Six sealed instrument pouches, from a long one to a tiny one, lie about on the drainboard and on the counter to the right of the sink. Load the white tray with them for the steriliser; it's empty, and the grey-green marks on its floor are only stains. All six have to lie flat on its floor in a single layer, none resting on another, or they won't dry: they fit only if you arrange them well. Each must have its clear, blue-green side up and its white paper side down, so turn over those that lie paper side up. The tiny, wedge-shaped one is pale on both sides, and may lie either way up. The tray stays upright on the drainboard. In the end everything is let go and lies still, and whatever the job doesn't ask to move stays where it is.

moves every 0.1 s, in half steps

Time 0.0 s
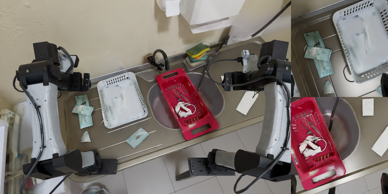C561 R586643342501589546600499500098 L426644343501589546600499500098

L509510495498502500500
L517518490498504500500
L542544475494512499500
L564558462492520499500
L581574450488528498493
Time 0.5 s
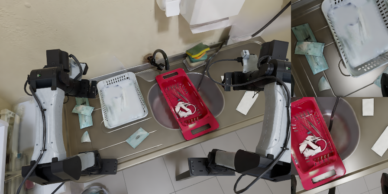C561 R586643342501589546600499500098 L434653338506592539600498490097

L588582447486532500493
L589588449482538502493
L589588451479540505500
L587588453481542508495
L587588451481542510500
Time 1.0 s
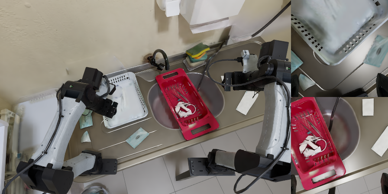C561 R586643342501589546600499500098 L454673326513597520591496460087

L585590451482542514500
L585588453484540516500
L587596453484538518500
L589600453485536520500
L582594456491528519500
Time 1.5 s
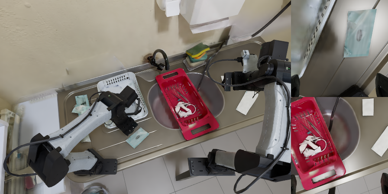C561 R586643342501589546600499500098 L473692314506600502572498431086

L578586462496522516500
L558562475499510510500
L540544487501502506500
L519522496
L502512498
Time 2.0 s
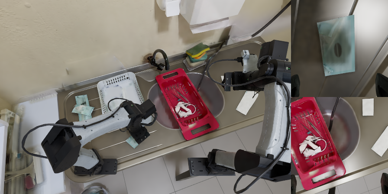C561 R586643342501589546600499500098 L484703309502600501565500424086

L495506495
L491506495499498506500
L489506492497498506500
L489506492497498506500
L491504493497498506500
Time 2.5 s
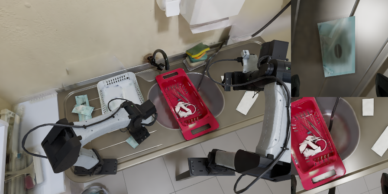C561 R586643342501589546600499500098 L484703309502600502566500425086

L493502495
L495502495
L494500497
L496500497
hold
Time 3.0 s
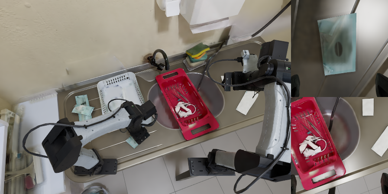C561 R586643342501589546600499500098 L483703309500600501566501425086

hold
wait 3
L506514503
L507528505
L509566507500496498500
L513594508503494496500
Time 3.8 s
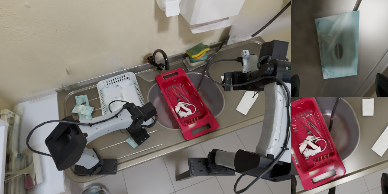C561 R586643342501589546600499500098 L482710308497600499567501426086

L515590510505494495500
L522568515507496491500
L528536520510498487500
L526522520508500489500
L517510512505500493500
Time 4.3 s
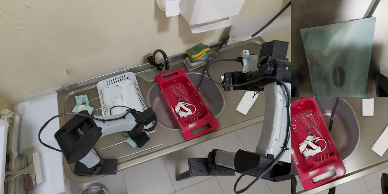C561 R586643342501589546600499500098 L483721309498600499568501427086

L511504508505500495500
L507502505
L507504505
L507504505
L507502505
L507502505
L507504505
L507502505
L507504505
L507502505
L507502505
L507502505
L507502505
L507502505
L507502505503500496460
L507502505503500496460
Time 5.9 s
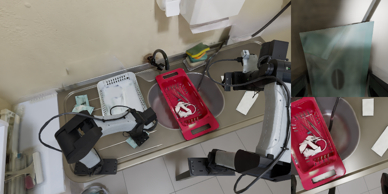C561 R586643342501589546600499500098 L484721309499600500568501427061

L504502503502500498467
L500502500500500500481
L500502500500500500482
L500502500500500500482
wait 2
L498488500
L498474500
L498436500
L500396502
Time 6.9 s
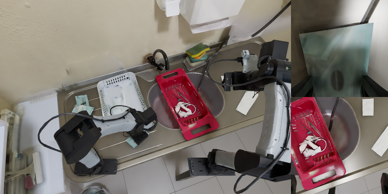C561 R586643342501589546600499500098 L484718310499600501568501427053

L490358513500510498490
L473344521500520500490
L428388541495536507490
L393434561492546513490
L375484574492556515490
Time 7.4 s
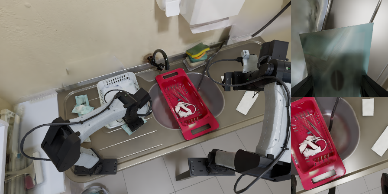C561 R586643342501589546600499500098 L478698321502600504561502421053

L381504579492566511490
L403512580495566505490
L417514580498562502490
L445504567500550498490
L465496554503538496490
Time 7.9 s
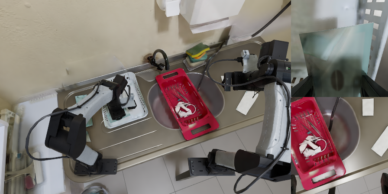C561 R586643342501589546600499500098 L458703335498600500538501408053

L486490532503528496490
L496486518503518496490
L499484508500512498490
L499484506500508498490
L497484506
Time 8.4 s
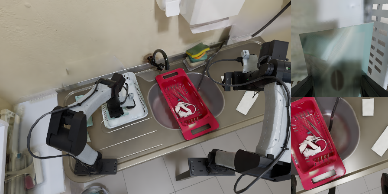C561 R586643342501589546600499500098 L457704338499600502530502404053

L499484506
L498486502
L497492496
L497498492
L499500492
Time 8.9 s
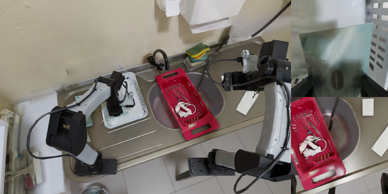C561 R586643342501589546600499500098 L457702339499600502528502404053

L503500496
hold
hold
hold
hold
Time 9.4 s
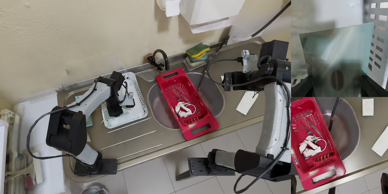C561 R586643342501589546600499500098 L457702338499600501528501404053

L502514498498498498490
L503530494
L504568486494498497490
L505604480490498499490
L506604483492498499490
L507582495
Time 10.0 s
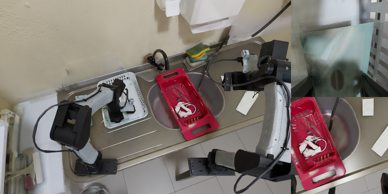C561 R586643342501589546600499500098 L457715334499600494528495404053

L509546507506498497490
L509526511508498497490
L507516505
L504516497
L503514492
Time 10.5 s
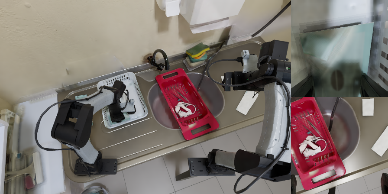C561 R586643342501589546600499500098 L458718336501600499528499404053

L501514490
L501512492
L501506496
L502502498
hold
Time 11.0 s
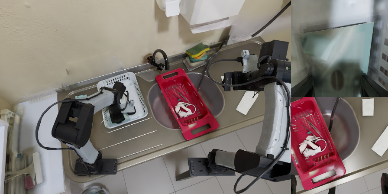C561 R586643342501589546600499500098 L457720336501600498530498404053

hold
hold
hold
hold
L500500498500500500514
L500500498500500500510
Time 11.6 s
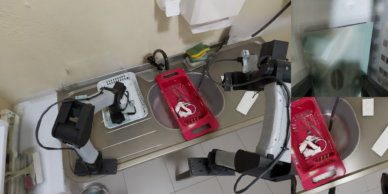C561 R586643342501589546600499500098 L458720335501600498529498404059

L500500500500500500507
L500498500
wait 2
L500482500
L500466500
L500422500500498500500
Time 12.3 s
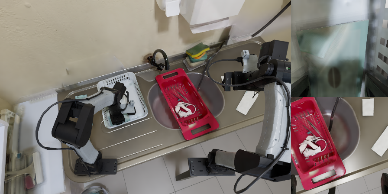C561 R586643342501589546600499500098 L457719334500600496529496404062

L499378504502494500500
L483360494504468501500
L461366473502442500500
L429414440494416503505
L409452427492400503505
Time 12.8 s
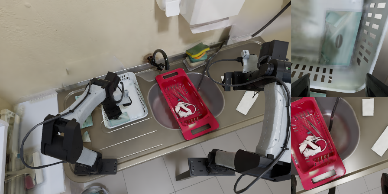C561 R586643342501589546600499500098 L453697333502600502554500416065

L405486427494390503505
L407506427494388503500
L412514436498386502500
L412514446499386504500
L410516448501388504500
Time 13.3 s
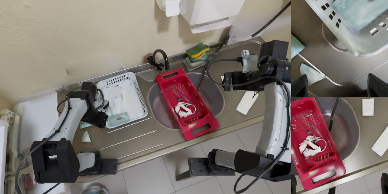C561 R586643342501589546600499500098 L435699319501600498596498472068

L408516450503390504500
L408518450505402507500
L410516452505414507500
L428512466505440507500
L443508476505460507500
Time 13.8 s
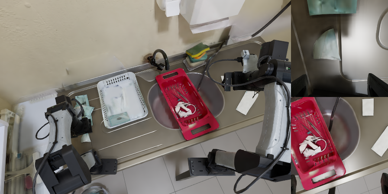C561 R586643342501589546600499500098 L419703309502600498595499531068

L465502489503482506500
L476498497503492508500
L486496502503498506500
L486496500503498506500
L488496500503498506500
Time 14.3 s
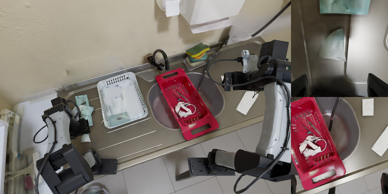C561 R586643342501589546600499500098 L417704308501600499593499536068

L488496500503498506500
L490496499501500506500
L492498499
L494500497
hold
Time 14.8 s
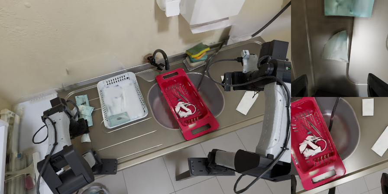C561 R586643342501589546600499500098 L416703308499600500593501537068

hold
hold
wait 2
L500514500
L498530498
L496564497
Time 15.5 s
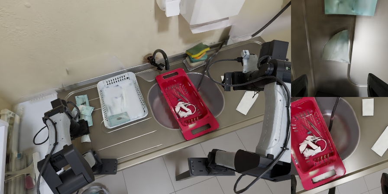C561 R586643342501589546600499500098 L416706307499600500593501536068

L492592499
L491588505
L488568515506500503500
L484536526511500506500
L487524524509500505500
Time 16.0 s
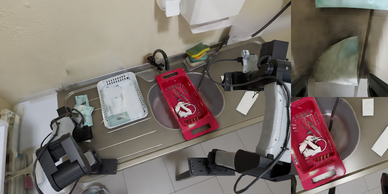C561 R586643342501589546600499500098 L416720306500600499593501536068

L492512517506500503500
L495504509
L499500504
L500500502
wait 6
L500500502500500500460
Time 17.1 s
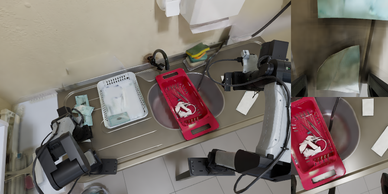C561 R586643342501589546600499500098 L415721307499600500593501536059

L500500502500500500460
L500500502500500500469
L500500500500500500479
L500500502500500500479
L500500502500500500480
hold
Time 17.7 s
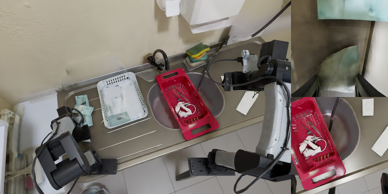C561 R586643342501589546600499500098 L415721307499600500593501536041

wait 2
L500486500
L500472500
L500430500
L500394500
L516368502500518498490
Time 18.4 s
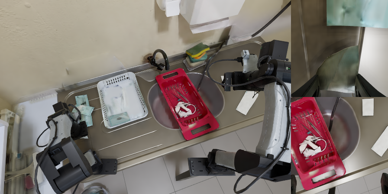C561 R586643342501589546600499500098 L413710310497600504593502536041

L537366497495538495490
L576404504487558492490
L607440514485570492490
L618478524485576492490
L613498531487576492490
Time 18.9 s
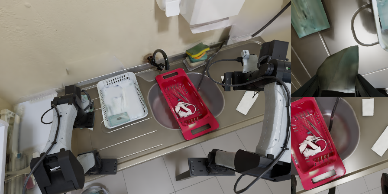C561 R586643342501589546600499500098 L428695317499600501600501495041

L603506542493576493490
L602506552497580494490
L601506560503582492490
L602506566503584492490
L604506566503584492490
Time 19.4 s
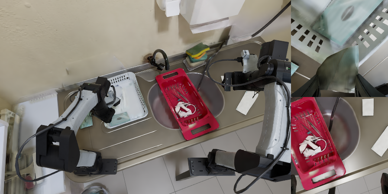C561 R586643342501589546600499500098 L448698327500600495583497444041

L608506569503584492490
L612508567503584490490
L614508566501582490490
L609508561501572490490
L604508556499564492490
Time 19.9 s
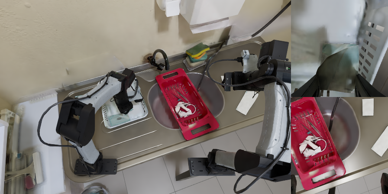C561 R586643342501589546600499500098 L470702342500600495545495411041

L580504539499546494490
L559502524497532496490
L530498504497518496490
L515496494494512497490
L508494487494508497490
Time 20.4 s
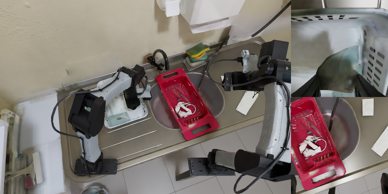C561 R586643342501589546600499500098 L478703347501600496530496405041

L508494487494506497490
L508496489494504497490
L508496489496504497490
L507496491
L505498493
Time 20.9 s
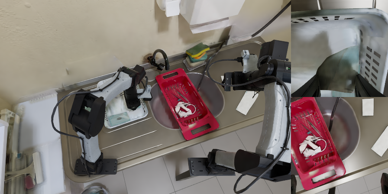C561 R586643342501589546600499500098 L479703346502600494528494404041

L503498494
hold
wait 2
L503510492
L506522483
L510558473
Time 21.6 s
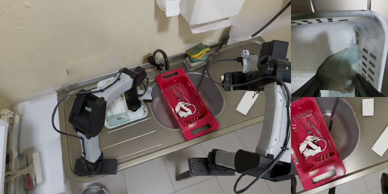C561 R586643342501589546600499500098 L480705344501600493526493404041

L510588469
L510582485504496499490
L512566504507494495490
L510542517509492495490
L504532513506494497490
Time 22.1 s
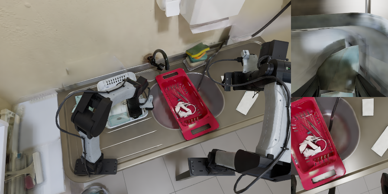C561 R586643342501589546600499500098 L481716340502600493525493403041

L501522506502494498490
L498518502
L496516499
L494516497
L494516497498494502490
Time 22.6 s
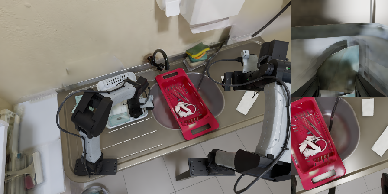C561 R586643342501589546600499500098 L481717341503600494525494403041

L494514497
L496508499
hold
hold
hold
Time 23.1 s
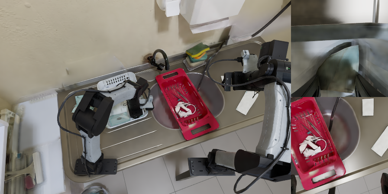C561 R586643342501589546600499500098 L481719341502600494527493404041

hold
L500498500500500500514
L498498500500500500509
L500498500500500500507
hold
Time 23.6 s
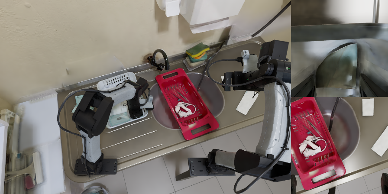C561 R586643342501589546600499500098 L481719341502600494527493404050

L498498502
hold
L498482502
L498466502
L498422502502498500500
L501380506504496499500
L481360508506466501507
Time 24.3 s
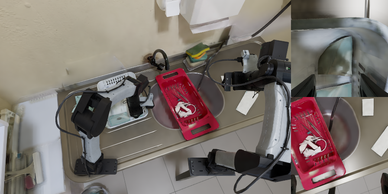C561 R586643342501589546600499500098 L482710341502600493529493404051

L455360504504438503507
L418402497499412506510
L396438496497396508506
L394470496497388508508
L398488497499384508506
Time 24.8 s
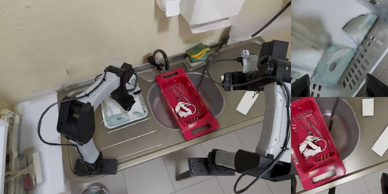C561 R586643342501589546600499500098 L467696343503600495575494434065

L405496500499382508508
L408498506503382508505
L412498513507380509507
L411498515509378509505
L411496518509378509506
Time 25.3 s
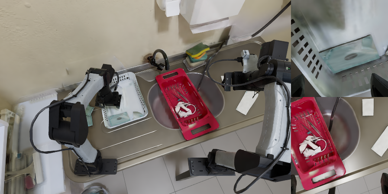C561 R586643342501589546600499500098 L449699343504600493600497504076

L409496520509378509500
L405498520509380509500
L403500517509380511500
L399502517507382511500
L395502516507384511500
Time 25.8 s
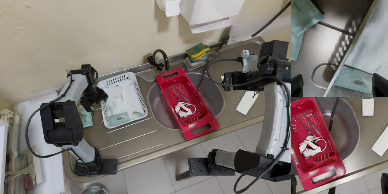C561 R586643342501589546600499500098 L431700346504600496570500572078

L393506516505394511500
L393510516503404510500
L413510517503430510500
L433502519505452511500
L457494519505474511500
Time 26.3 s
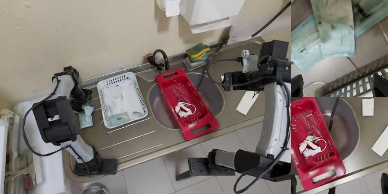C561 R586643342501589546600499500098 L415703346504600497527502596078

L472490516505486509500
L478492513503492508500
L481492510503494508500
L483492510503496508500
L483492510503498508500
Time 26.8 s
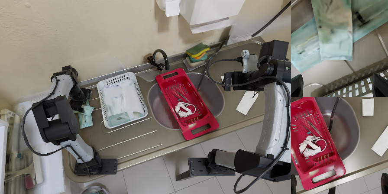C561 R586643342501589546600499500098 L414703347503600498523501597078

L483492508501498506500
L487496504
L494500501
hold
hold
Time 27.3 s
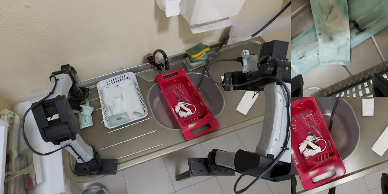C561 R586643342501589546600499500098 L412702348500600499522501598078

hold
L502500498
hold
L502500498
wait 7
L500514498
L501530496
L499566494
L499600492
L497598496
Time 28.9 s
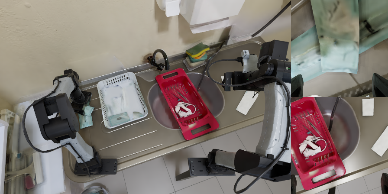C561 R586643342501589546600499500098 L413712346501600496522504598078

L493576507506500503500
L492544515510500503500
L492528515512500504500
L493518507506500503500
L496512499
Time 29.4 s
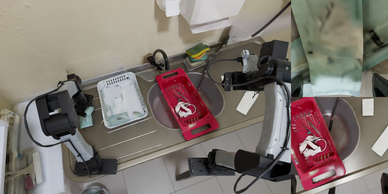C561 R586643342501589546600499500098 L412719347500600499522501598078

L496508497
L497506496
L497506496
L499506496
L497506496
L497506496
L497506496
L499506496
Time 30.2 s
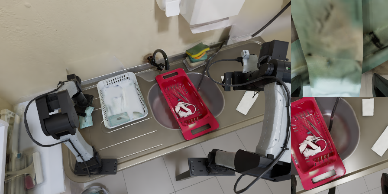C561 R586643342501589546600499500098 L412719348500600499522501598078

L499504496
L499504496
L499504496
L499504496
L499504496
L499504496
L499504494500500500460
L499504494500500500460
L500504502502500500467
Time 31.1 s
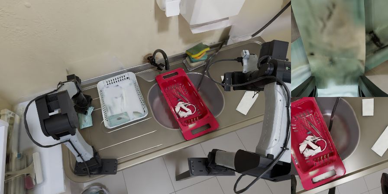C561 R586643342501589546600499500098 L412719347500600499522501598046

L500496498500498500482
L500496498500498500483
L503498496500498500484
hold
hold
hold
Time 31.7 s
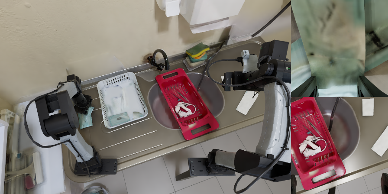C561 R586643342501589546600499500098 L412719347499600500522501598045

hold
hold
hold
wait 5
L502482498
L502466498
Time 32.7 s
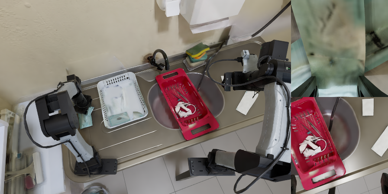C561 R586643342501589546600499500098 L412719347499600499521501598045

L502418498498504498490
L499374504502506500490
L520350529506528501490
L548354537506550501490
L585406542498574498490
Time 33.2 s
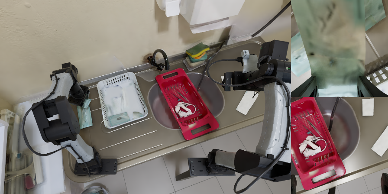C561 R586643342501589546600499500098 L415699351498600502532499595045

L613454545494588497490
L618492552494594499490
L613514561494598499490
L610518571498598500490
L611514577502596498490
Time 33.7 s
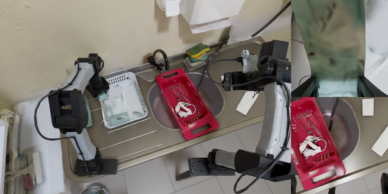C561 R586643342501589546600499500098 L438698361499600498578502562045

L611510579504588497490
L609510577504580497490
L585508560504560497490
L565504543503542496490
L537498525501526496490
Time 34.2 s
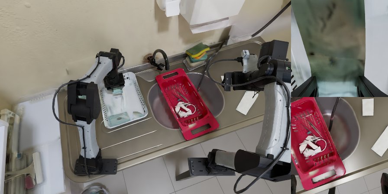C561 R586643342501589546600499500098 L455701372499600500596501527045

L522494519503516496490
L514496514503510496490
L513496512503508496490
L511496511503508496490
L511496511503508496490
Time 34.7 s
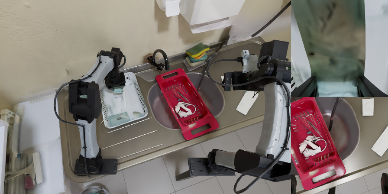C561 R586643342501589546600499500098 L456701373499600500597501524045

L511496511501506496490
L509498509
L505500505
hold
hold
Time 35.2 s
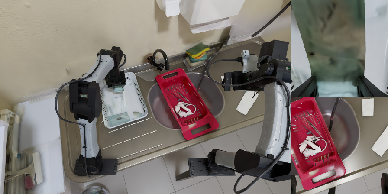C561 R586643342501589546600499500098 L456701374500600500598500522045

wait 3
L498516502
L496532501
L496570501
L494604499
L496602501
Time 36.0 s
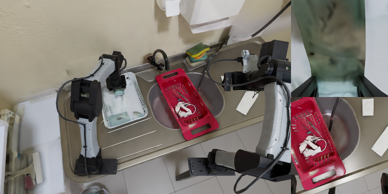C561 R586643342501589546600499500098 L456710373500600498598501522045

L499582510
L500544518510500499490
L500520516510500499490
L499510510506500501490
L497508504
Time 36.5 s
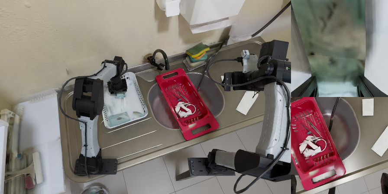C561 R586643342501589546600499500098 L456718374500600500598500522045

L498508500
L498508500
L498508498
L497506496
L499504496
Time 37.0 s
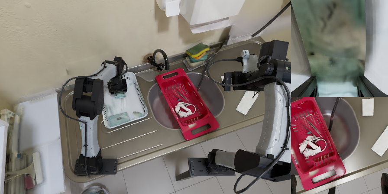C561 R586643342501589546600499500098 L456719374500600500598500522045

hold
hold
hold
L498498500500500500514
L498498500500500500509
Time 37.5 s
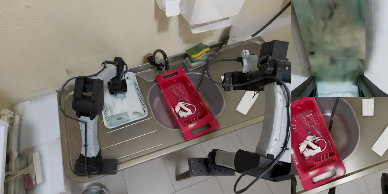C561 R586643342501589546600499500098 L456719374500600500598500522051

L500498500500500500507
hold
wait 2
L498480500
L498464500
L500416498
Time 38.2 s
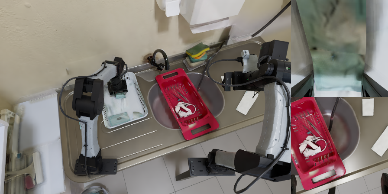C561 R586643342501589546600499500098 L456718373500600498598501522054

L500368502
L462352485506496499518
L421352457504492501518
L371404424500488500525
L344458411498486502516
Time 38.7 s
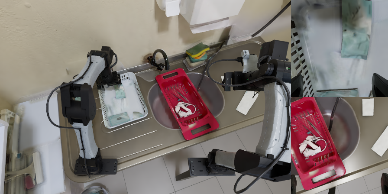C561 R586643342501589546600499500098 L444697369500600502596499527082

L337506402494488501515
L346522417500492502507
L359516441508496503500
L365508452514500504500
L399498473516504504500
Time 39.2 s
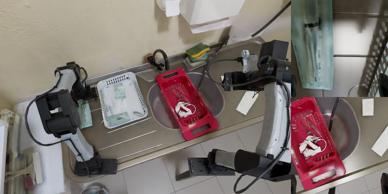C561 R586643342501589546600499500098 L413704351501600494593501538093

L425494484513506506500
L462486499511508506500
L485484508510508503500
L495482507510506503500
L495482505508504503500
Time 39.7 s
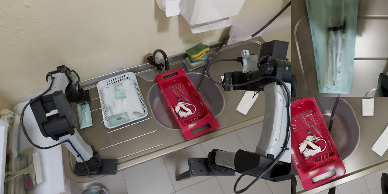C561 R586643342501589546600499500098 L407705349501600496594501535093

L495482505508502503500
L495482505508500503500
L495482505508500503500
L497488504
L498494502
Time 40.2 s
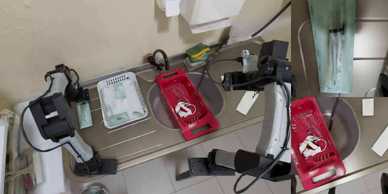C561 R586643342501589546600499500098 L407703350499600500594501534093

hold
hold
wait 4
L498518498
L495534495
L495568493
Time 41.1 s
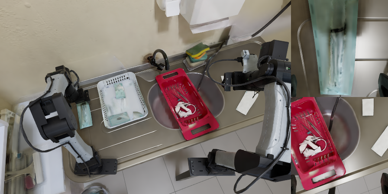C561 R586643342501589546600499500098 L406705349499600500594501535093

L492594499
L493594505
L492582511
L494552517
L494534517
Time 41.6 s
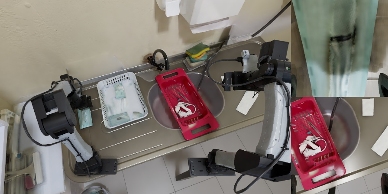C561 R586643342501589546600499500098 L406718348499600500594501535093

L496520512
L499516504
L502516498
L503516496
L503516496494498497500
L503516494494498497500
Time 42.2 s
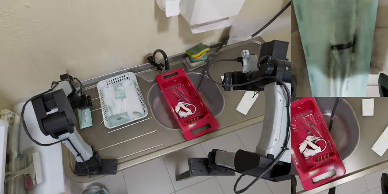C561 R586643342501589546600499500098 L405719349498600502594501535093

L503516494494498497500
L503512496
L500506500
hold
hold
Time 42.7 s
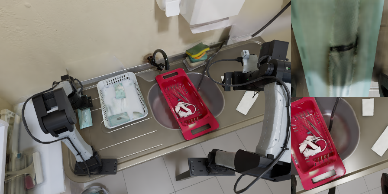C561 R586643342501589546600499500098 L405721348499600500594501535093

hold
hold
hold
hold
hold
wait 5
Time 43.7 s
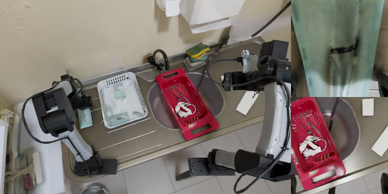C561 R586643342501589546600499500098 L405721349499600500594501535093

L500500498500502500460
L500500498500502500460
L502500498500502500468
L502498498500502500480
L502498498500502500481
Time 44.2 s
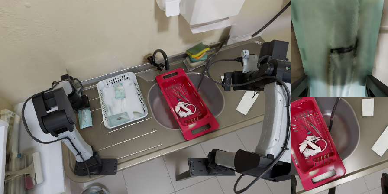C561 R586643342501589546600499500098 L405721349499600500594501535063

L502500498500502500481
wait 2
R510512503498502500500 L502482498
R521522507498504502500 L502466498
R550554519492512503500 L502418498
R573578530487518504500 L500372500
R591602542481526508493 L530344516
R599612547479532509493 L564340521
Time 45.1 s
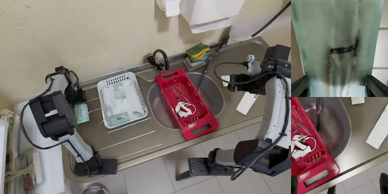C561 R599657345504593536599501486094 L405704352498600502594501535062

R602612550477536509493 L620398524498502498490
R605610546477542509500 L660452529492502497490
R609610545475548509500 L673496533490498497490
R611606543475550507500 L667510546494494497490
R615600543477550505500 L660520557498490498490
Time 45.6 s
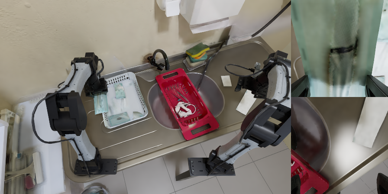C561 R619681353502599515591505460089 L437696361498600501596501526062

R616600541477548505500 L657524561498488498490
R610598537479544505500 L651520560500488498490
R603596532479538505500 L643516559500488498490
R574572518483528504500 L606512540500488500490
R549550509488518502500 L574508524498488500490
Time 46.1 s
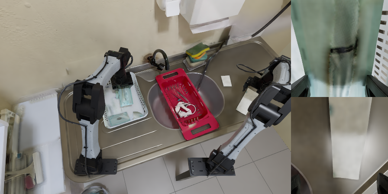C561 R640701362501600505579502439089 L466700373500600502597500526062

R521522495490510501500 L534504504496488501490
R507508491492506501500 L512500500496490501490
R501504490494504501500 L504500497498494502490
R497506490494504503500 L504502497
R497508490494504503500 L504502499
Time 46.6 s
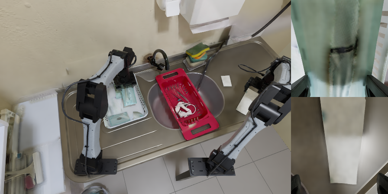C561 R642702362501600504577502437089 L468700374500600501596500529062

R497506490494504503500 L502502498
R497506492494502501500
R499506494
R499506496
R501504496
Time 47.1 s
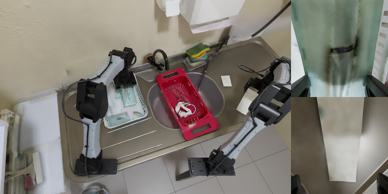C561 R642702361500600501577501436089 L468701373499600501595501531062

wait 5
R504516499 L510514503501500496490
R506532499 L517526506501500494490
R508570497 L529564510504500488490
R510604497 L537598509504500482490
R512602500 L532602504502500484490
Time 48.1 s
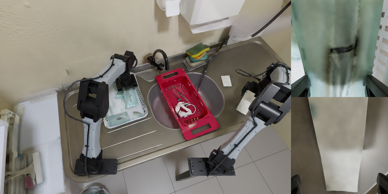C561 R642712359499600499576500435089 L470709373501600501595499531062

R513584506 L525586509504500486490
R514546514506498497500 L520546517508500489490
R512522514507498495500 L516522514507500491490
R509510511504498497500 L513510510505500493490
R505506505 L510508501
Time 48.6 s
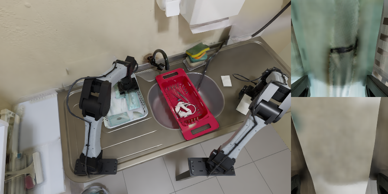C561 R643720360500600500576500435089 L472717375504600503595495531062

R502506500 L508508497
R502506500 L506510497
R502506500 L507510495
R500504500 L505508495
L503506494
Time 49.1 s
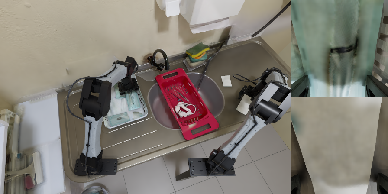C561 R643721360500600500576500435089 L472718375506600503595494531062

L502502498
hold
hold
hold
hold
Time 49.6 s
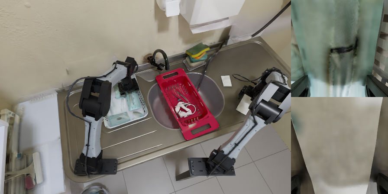C561 R643721360500600500577500436089 L472718375506600502595493531062

R500502500502500500460 L498500500500500500514
R500500500500500500460 L498500498500500500510
R498500498500500500467 L496498497500500500508
R496500499500500502481 L496498497
R496500499500500502482 L496496501
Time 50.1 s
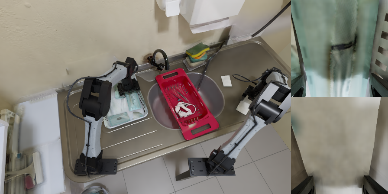C561 R644721361501600501577500436054 L472718375506600502595493531072

R496500499500500502483 L498496502
R498500498500500500483 L498496502
L498496502
L498496502
L498496502
L500496502
L500496502
L500496500
L500496500
L500496500
L500496502
L500496502
R498484498 L500480500
R498468498 L502466500
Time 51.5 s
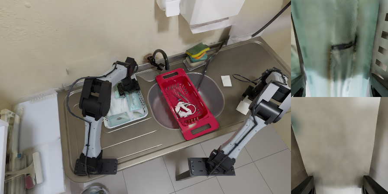C561 R644721360501600501577500436054 L472718374506600502595493531072

R496422497 L502424500
R496376497502500500490 L501380504504498497500
R480334499516504498490 L506356497522484473507
R466306501535506495490 L511354481533472448507
R421322490549508498490 L516378458538466424510
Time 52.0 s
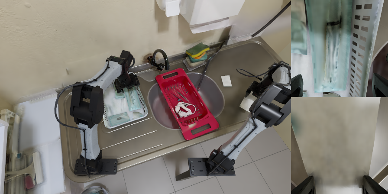C561 R640703358500600505577503436054 L473699370519598511591478535080

R383358483556508503490 L527400467542462409507
R361410484559508512490 L542418475546470397510
R357434501567508515490 L557420481551480392507
R360440518574504520490 L561412480553494386509
R366434525579502525490 L563398478558506385506
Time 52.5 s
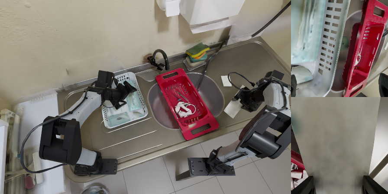C561 R610692345490594531572529437054 L477692355563568536555427542095

R369426527580498533490 L563386468559524389500
R365424527577492540490 L562374456562540395500
R360422524572486548490 L558366441562550413500
R356422521568480553490 L554364426564556426500
R353420517561472558490 L542384427553550447500
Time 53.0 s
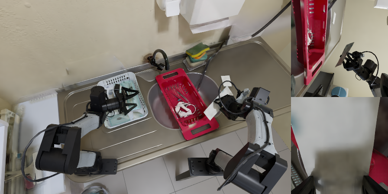C561 R582688341465572560561566456054 L486680346592518534513402518096

R349418512556466562490 L533406434545542464500
R348416508550460563490 L520428454535530478500
R348416504546456565490 L514450474526518487500
R348414504540452564490 L508470487517510492500
R348410502536450561490 L507484491511508495500
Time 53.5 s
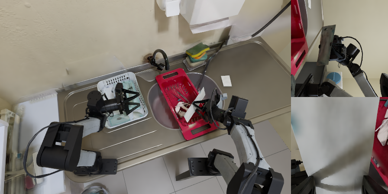C561 R552685338429542556538591480054 L488670340597502524502400503096

R348406502533448557490 L505490493508506497500
R348402504531448555490 L505492495506504499500
R348402506528450550490 L503494496504504499500
R346398506528450548490 L502496498
R348394504530456544490
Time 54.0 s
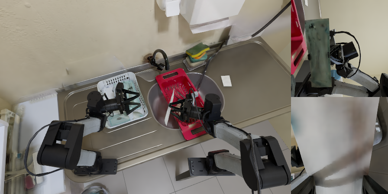C561 R521683334405519527516598486054 L489669339598501521501400500096

R356394505531462540490
R391390516534476535490
R422392526534488531490
R458408525531496524490
R477428519524500517490
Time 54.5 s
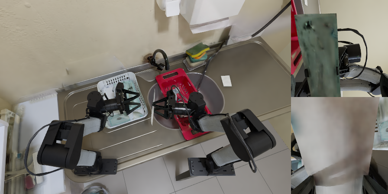C561 R504677333401506512505600492054 L489669339598501521501400500096

R486438514522500513490
R488444515521500513490
R488444513521500513490
R488444513521500511490
R490454511517500510490
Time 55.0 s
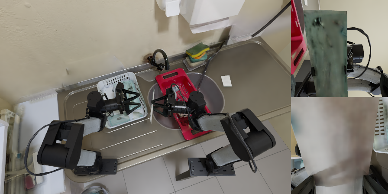C561 R502673334401502512502600497054 L489669339598501521501400500096

R495468507513500506490
R498482502507500505490
R500490500
R500494500
hold
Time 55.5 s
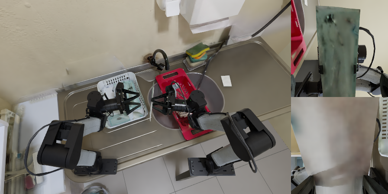C561 R502669335401499512499600501054 L489669339598501521501400500096

hold
hold
L516498504
L533494508
L564492517502498502500
L583492525502494502500
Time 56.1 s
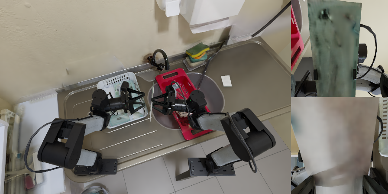C561 R502669335401499512499600502054 L496668339599501517501400500096

L571498528502492502500
L549504529502488502500
L517510522502486502500
L502508514504488501500
L497504508504492501500
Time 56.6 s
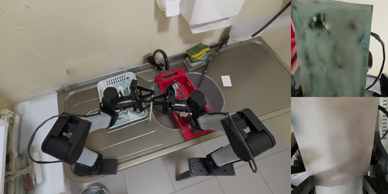C561 R502669335401499512499600502054 L505668341598502520502400500096

L497504504504496501500
L498504502
L498504500
L498504500
L498504500
L498504500
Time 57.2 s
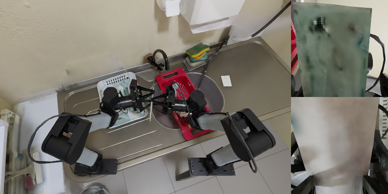C561 R502669335401499512499600502054 L505668342598502521502400499096

L498504498
L498502498
hold
hold
hold
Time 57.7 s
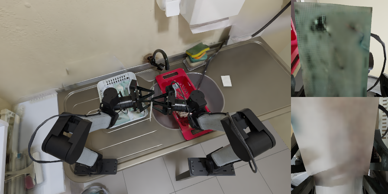C561 R502669335401499512499600501054 L505669342598502521502400499096

L500500500500500500460
L500500500500500500460
L500500500500500500461
L500500500500500500481
L500500500500500500482
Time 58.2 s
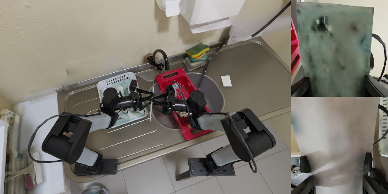C561 R502669335401499512499600501054 L505669342598502521502400499057

L500500500500500500483
L500500500500500500483
hold
R500502500500500498522
R500502498500500498522
R500502498500500498517
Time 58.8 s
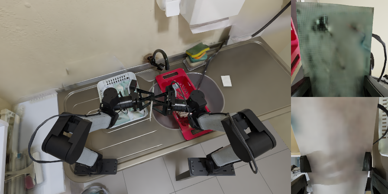C561 R502669335401499512500600501075 L505669342598502521502400499057

R500502500
R516504498 L486500496
R533502496 L474500495
R575504494504508497500 L441502502501492504490
R611512486507516491500 L410498510503482508490
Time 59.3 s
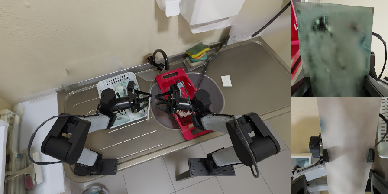C561 R509668337401499517500600504075 L499670342597503525504400500057

R637526488511524481500 L392500526503468525490
R642534491512530473500 L390512536499458538490
R641550500509534465500 L397528543493454554490
R637568504504534458500 L398542553485448565490
R627578517498534451500 L398550555480450578490
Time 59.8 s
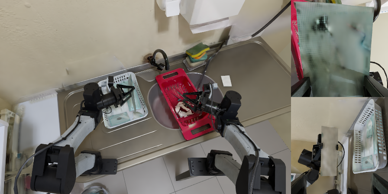C561 R541668341413512548522596515075 L479669352582523552528404499057

R621574528499532447500 L395556549474452587490
R614574535498530439500 L390558542469460595490
R613578545494532435500 L384558535465466600490
R614578553491528428500 L381564531458474601490
R617574562490526424500 L378562524454482603490
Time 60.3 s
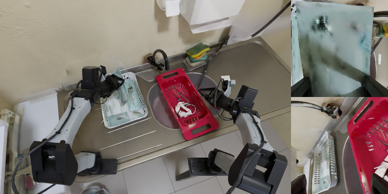C561 R566677353437540567559581508075 L461674365543566561572434521057

R622570571484522421500 L379564518450492600490
R624568573478518418500 L381564517447500598490
R627568575472512420500 L399576503446506586490
R627570575466508421500 L414584491448510574490
R628574573459502428500 L441570476459510553490
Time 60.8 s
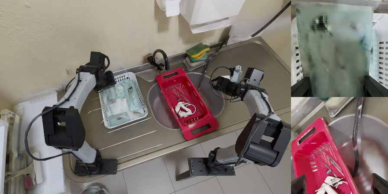C561 R590685371471569566590544493075 L444688372502592539594485530057

R626576569452498433500 L461550475471508538490
R624576569447490441500 L478518481483504524490
R620578566444486448500 L490500487490502513490
R611578557445484458500 L491496489493500507490
R603580546446484469500 L493494491493498505490
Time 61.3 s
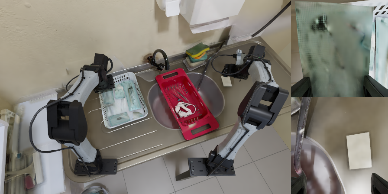C561 R615693394497588547599507493075 L441693370493594532596498528057

R574570518454488482500 L493494491493498505490
R553562497461492489500 L495494491493498505490
R522552473468494498500 L495498491
R504542472476496501500 L499500492
R493538473481498504500 L499502494
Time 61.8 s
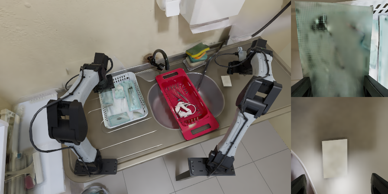C561 R624697398503593536600498497075 L441693369490595530596501528057

R493538479483500504500
R494536483485500504500
R496534483487500504500
R498530488489500505500
R497522492494500503500
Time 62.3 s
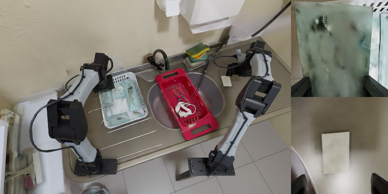C561 R624701395502595530600499497075 L441693369490595529596502528057

R497510496
R498502500
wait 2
R498514502 L500512502
R496530503 L499524504502500502490
R495568505 L499560504498500512490
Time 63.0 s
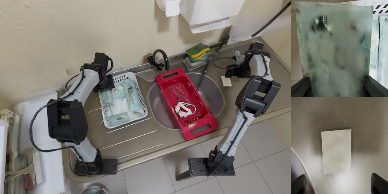C561 R623705395501596529600500497075 L441693370489595530596502528057

R497596508 L498596502493500521490
R499592510 L496622497491500523490
R502578514 L492626499493498519490
R502546518506500497500 L487594504500496512490
R504524519508500497500 L489564509507496507490
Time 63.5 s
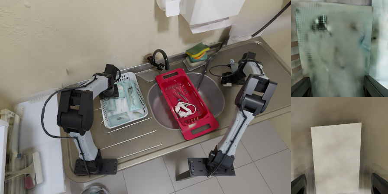C561 R623719394501596527600500497075 L441714369480595523596514526057

R502510514506502499500 L492532511508498503490
R499506510 L495518505506498503490
R497506506 L496512499
R496506503 L495512493
R496506503 L495512491
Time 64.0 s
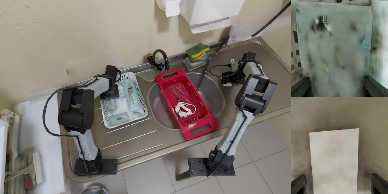C561 R624719395501596529600499497075 L441716371479594527595513527057

R496506503 L495512489
R496506503 L495512489
R496506503 L495510489
R496506503 L497506494
R496506503
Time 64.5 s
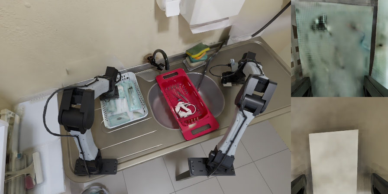C561 R624719396502596529600499497075 L440718370478594526595515527057

R496506501
R496504499
hold
hold
hold
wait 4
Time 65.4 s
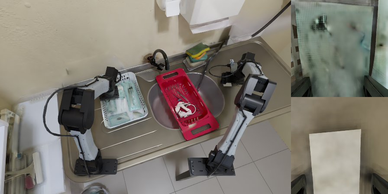C561 R623720396501596529600500496075 L440718370478594526595515527057

R500498500500498500460 L500498500500500500514
R500498500500498500460 L500498500500500500509
R498496500500498500470 L500498500500500500507
R500496500500498500483
R500496500500500500484
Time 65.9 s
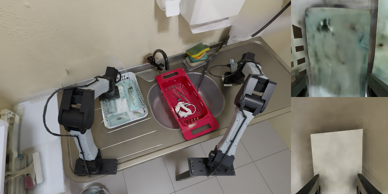C561 R623720396501596529600500496042 L440718370478594526595515527066

R500496500500500500484
R500496500500500500485
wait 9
R500482500 L500482500
R500468500 L500466502
R500424502 L502420502504500497500
R501384506 L503378508509498495500
R488346496516504502490 L518354498526490471506
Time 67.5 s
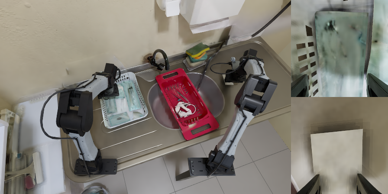C561 R623713395500596527600501496042 L441708370479594527595514528067

R472326480525508507490 L534356486539482449506
R435346445534512517490 L556390461544480425508
R411380426537516523490 L569420451544480409505
R392428413540518532490 L587444455544488397507
R390450429546516534490 L597444468549494391505
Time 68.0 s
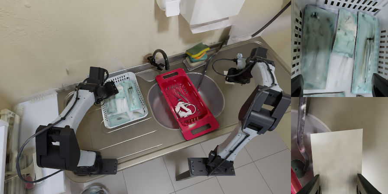C561 R608691378492591541599513490042 L449691359513586549586465538079

R391456441551514541490 L606438478549504385507
R394448448555514546490 L610426480550512383505
R393440452554510551490 L614414477548526383505
R389438451551506557490 L615404471547536385500
R385440453544500562490 L616394461544552393500
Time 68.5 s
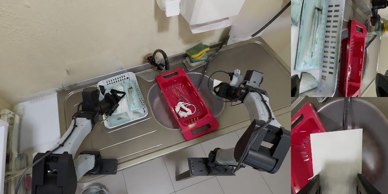C561 R586686360471573562589544489042 L466688350561551561544414527086

R380446450537496567490 L617386451543562401500
R376448449531490571490 L615378442541566419500
R370448448525484572490 L612382432539568433500
R367448452519478571490 L593394434537558452500
R365448454515476573490 L566408444532544468500
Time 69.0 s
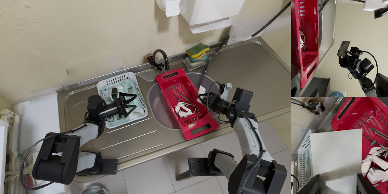C561 R560681347441547566563578500042 L485677341590511541507401511086

R362448458509472570490 L535428462529526482500
R362448460505470569490 L518452472522518489500
R363442470502470563490 L509470481517512494500
R364440476500470561490 L506478483515510496500
R361436486499472556490 L506484485512508498500
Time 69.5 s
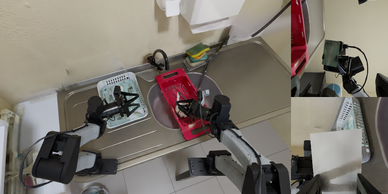C561 R530679337414523545527596503042 L488671339593503536502400504086

R362436492499476552490 L506486485512508498500
R373432501502482547490 L506488487510506497500
R384426509507488541490 L503492490508504499500
R417424517511498536490 L503496496
R441420522518504531490
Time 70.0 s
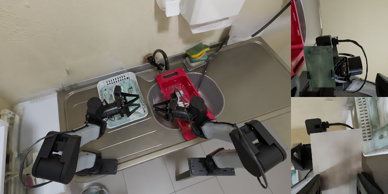C561 R504677332404510525509599494042 L488669337594500533501400499086

R473430523519510523490
R491448519516510516490
R502460518515510512490
R502466516513508512490
R502468514513508510490
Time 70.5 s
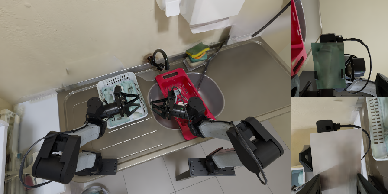C561 R502673334404505527504600496042 L488669337594500533501400499086

R502470514513506510490
R503472510513506508490
R501478508509504505490
R501486506506502503490
R502492502
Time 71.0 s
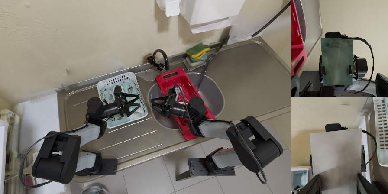C561 R502670335404500529500600501042 L488669337594500533501400498086

hold
hold
hold
L515494508
L530486516502502498500
L559482528
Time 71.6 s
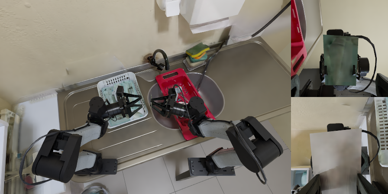C561 R502669335404500529500600501042 L492670337595501531501400500086

L577476540506498499500
L567474539508494497500
R500504498 L548476537508492497500
R500506500 L517490526504490499500
R500504500 L504494519502490498500
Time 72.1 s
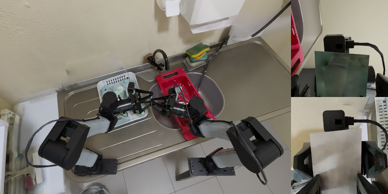C561 R502669335404499529500600501042 L503669341595502530502400500086

L499492510504494499500
L499492508
L499492506
L499490506
L499492506
L499492506
L499492504
L499490504
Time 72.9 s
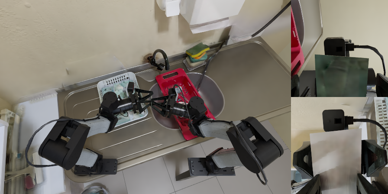C561 R502669335404500529500600501042 L503670342595502532502400500086

L499490504
L500490502
L500492502
L500494502
L500496502
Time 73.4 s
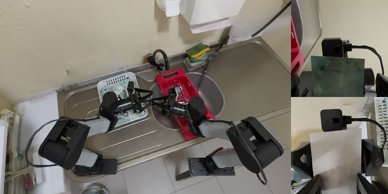C561 R502669335404500529500600501042 L503669342595501532501400499086

hold
hold
hold
hold
L500500500498500500460
L500500500498500500460
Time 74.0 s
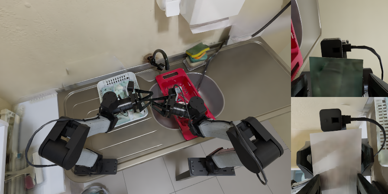C561 R502669335404500529500600501042 L503668342595501532501400498058

L500500500498500500460
L500500500498500500479
L500500500498500500482
L500500500500500500483
L500500500498500500484
L500500500498500500484
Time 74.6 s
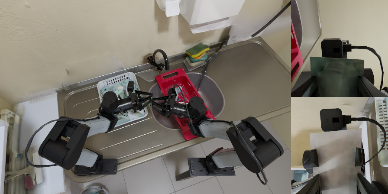C561 R502669335404500529500600501042 L503668342595501532501400498043

R500502500500500500522
R500502500500500500522
R500502500500500500516
hold
R515500494 L489502494
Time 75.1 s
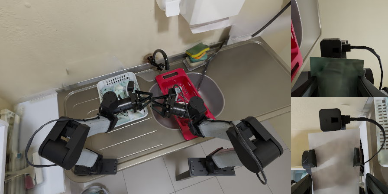C561 R502669335404500529500600501063 L503668342595501532501400499043

R528500490 L475502491
R559500484507510491500 L444514495497492508490
R584496477515516482500 L415526499496482516490
R598494477526526457506 L404546511489470537490
R601508483527534435506 L406566522483460554490
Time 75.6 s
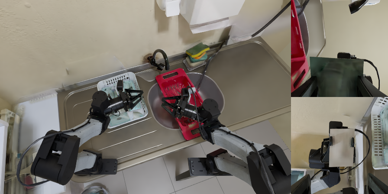C561 R516664333408503540509599514067 L490667345590507544508400499043

R596532490522534412509 L415582531476458575490
R596550503514538397506 L416592541470456589490
R602558507507530384509 L414604539464462602490
R609564502501524373506 L408612528461466610490
R614562495495510370508 L407618520457478615490
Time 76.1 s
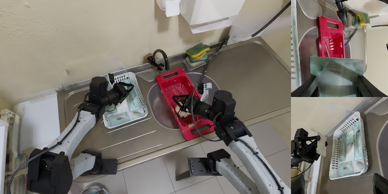C561 R531660335430539560562574524081 L477674357560550562553417516043

R615560487489498369506 L406618512454488619490
R621552482482482375500 L409618504452500619490
R624540478476472378500 L409614498450508617490
R622528474472464393500 L421612488452516605490
R613522469468458409500 L432608481453518595490
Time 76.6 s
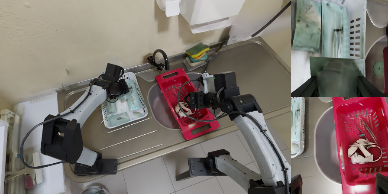C561 R551664338468581550594519528085 L465691364514589544590470531043

R594514464472464434500 L447586473462518572490
R569510463478470453500 L461564473473514553490
R541508465484480472500 L469534476483510534490
R524504471488488482500 L478518481489506521490
R513500479493494489500 L484510484492504513490
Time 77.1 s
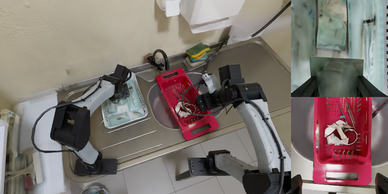C561 R561666335482591537591501541085 L461700362494594534596496527043

R510498485495498493500 L490510485492504511490
R508496489 L490512485491504509490
R508496489 L492512485491504509490
R505496493 L494510487491502507490
R503500494 L495508489493502505490
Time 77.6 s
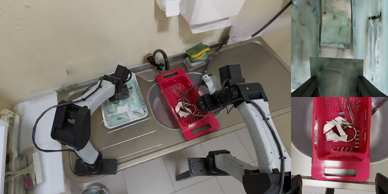C561 R562666334484592536591500542085 L459701361491595531597500526043

R503500496 L497504494
L498502498
hold
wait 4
L502514502
L500530502502502498490
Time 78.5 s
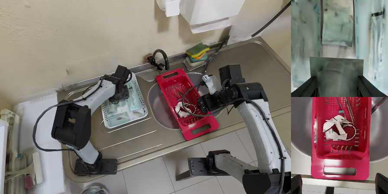C561 R562666333485592535591499542085 L459702360491595530597502525043

L500566502502504498490
L498598498500506500490
L500598498
L503576504
L504538513509502495490
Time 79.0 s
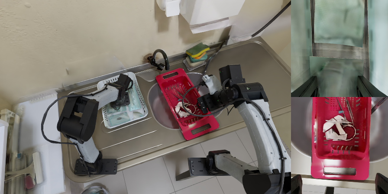C561 R562666333485592535591499542085 L459717359490596528597504523043

L504516513509500495490
L503510506507500495490
L500510498
L499510494
L499510492
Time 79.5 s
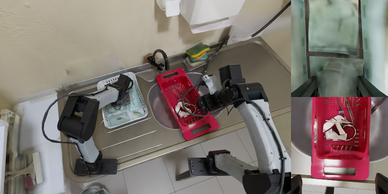C561 R562666333485592535591499542085 L459717361491594532597502523043

L499510492
L499508492
L501504496
hold
hold
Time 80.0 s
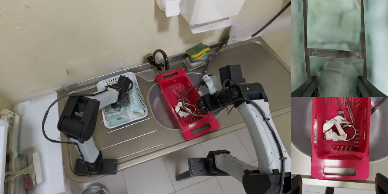C561 R562666334485592536591499542085 L460719360492595531597501522043

hold
hold
hold
L498498500500500502514
L498498500500500502510
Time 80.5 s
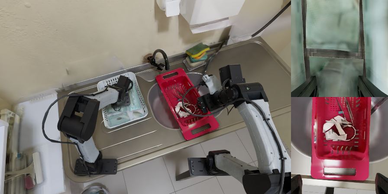C561 R562666334485592536591499542085 L460719360492595531597501522050

L498496500500500502507
hold
hold
hold
L500482500
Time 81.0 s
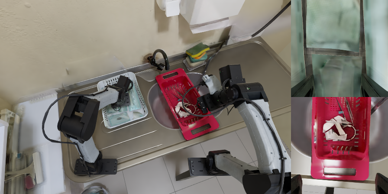C561 R562666334485592536591499542085 L460719360492595530598501522053

L500470502
L499430504
L499394508
L499356504508496499517
L499340494508492501517
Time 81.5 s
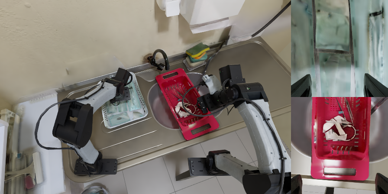C561 R562666334485592536591499542085 L460702362493594534597499522064

L499340478507488505525
L500348466507484507516
L501366460503482506509
L497380459503482506500
L491412464499484506500
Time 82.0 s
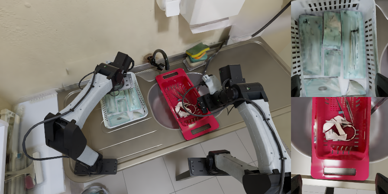C561 R562666334485592536591499542085 L463673360490590541596498527085

L490440468497486506500
L489470476497490506500
L492484485497492504500
L495492491500494502500
L497492496
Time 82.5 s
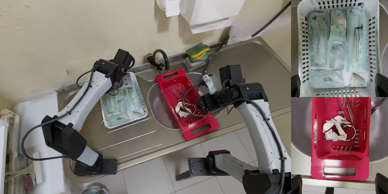C561 R562666334485592536591499542085 L462668356486591539595502530085

L500490500
L500490502
L500490502
L500490502
L500492500
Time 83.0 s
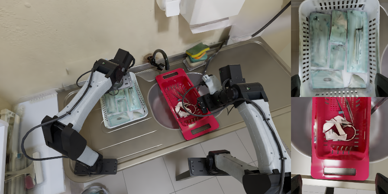C561 R562666334485592536591499542085 L461667357485591539595501532085

L500496500
hold
hold
hold
hold
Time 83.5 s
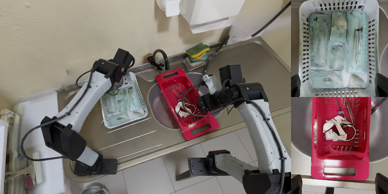C561 R562666334484592536591499542085 L461667357485591540595501533085

hold
hold
hold
hold
hold
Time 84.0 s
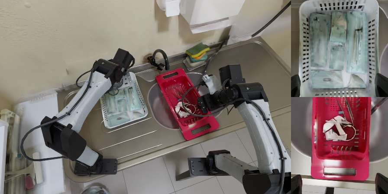C561 R562666334484592536591499542085 L461667357485591540595501533085

hold
hold
hold
hold
hold
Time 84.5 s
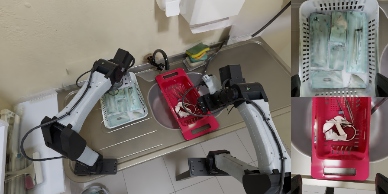C561 R562666334484592536591499542085 L461667357485591540595501533085

done
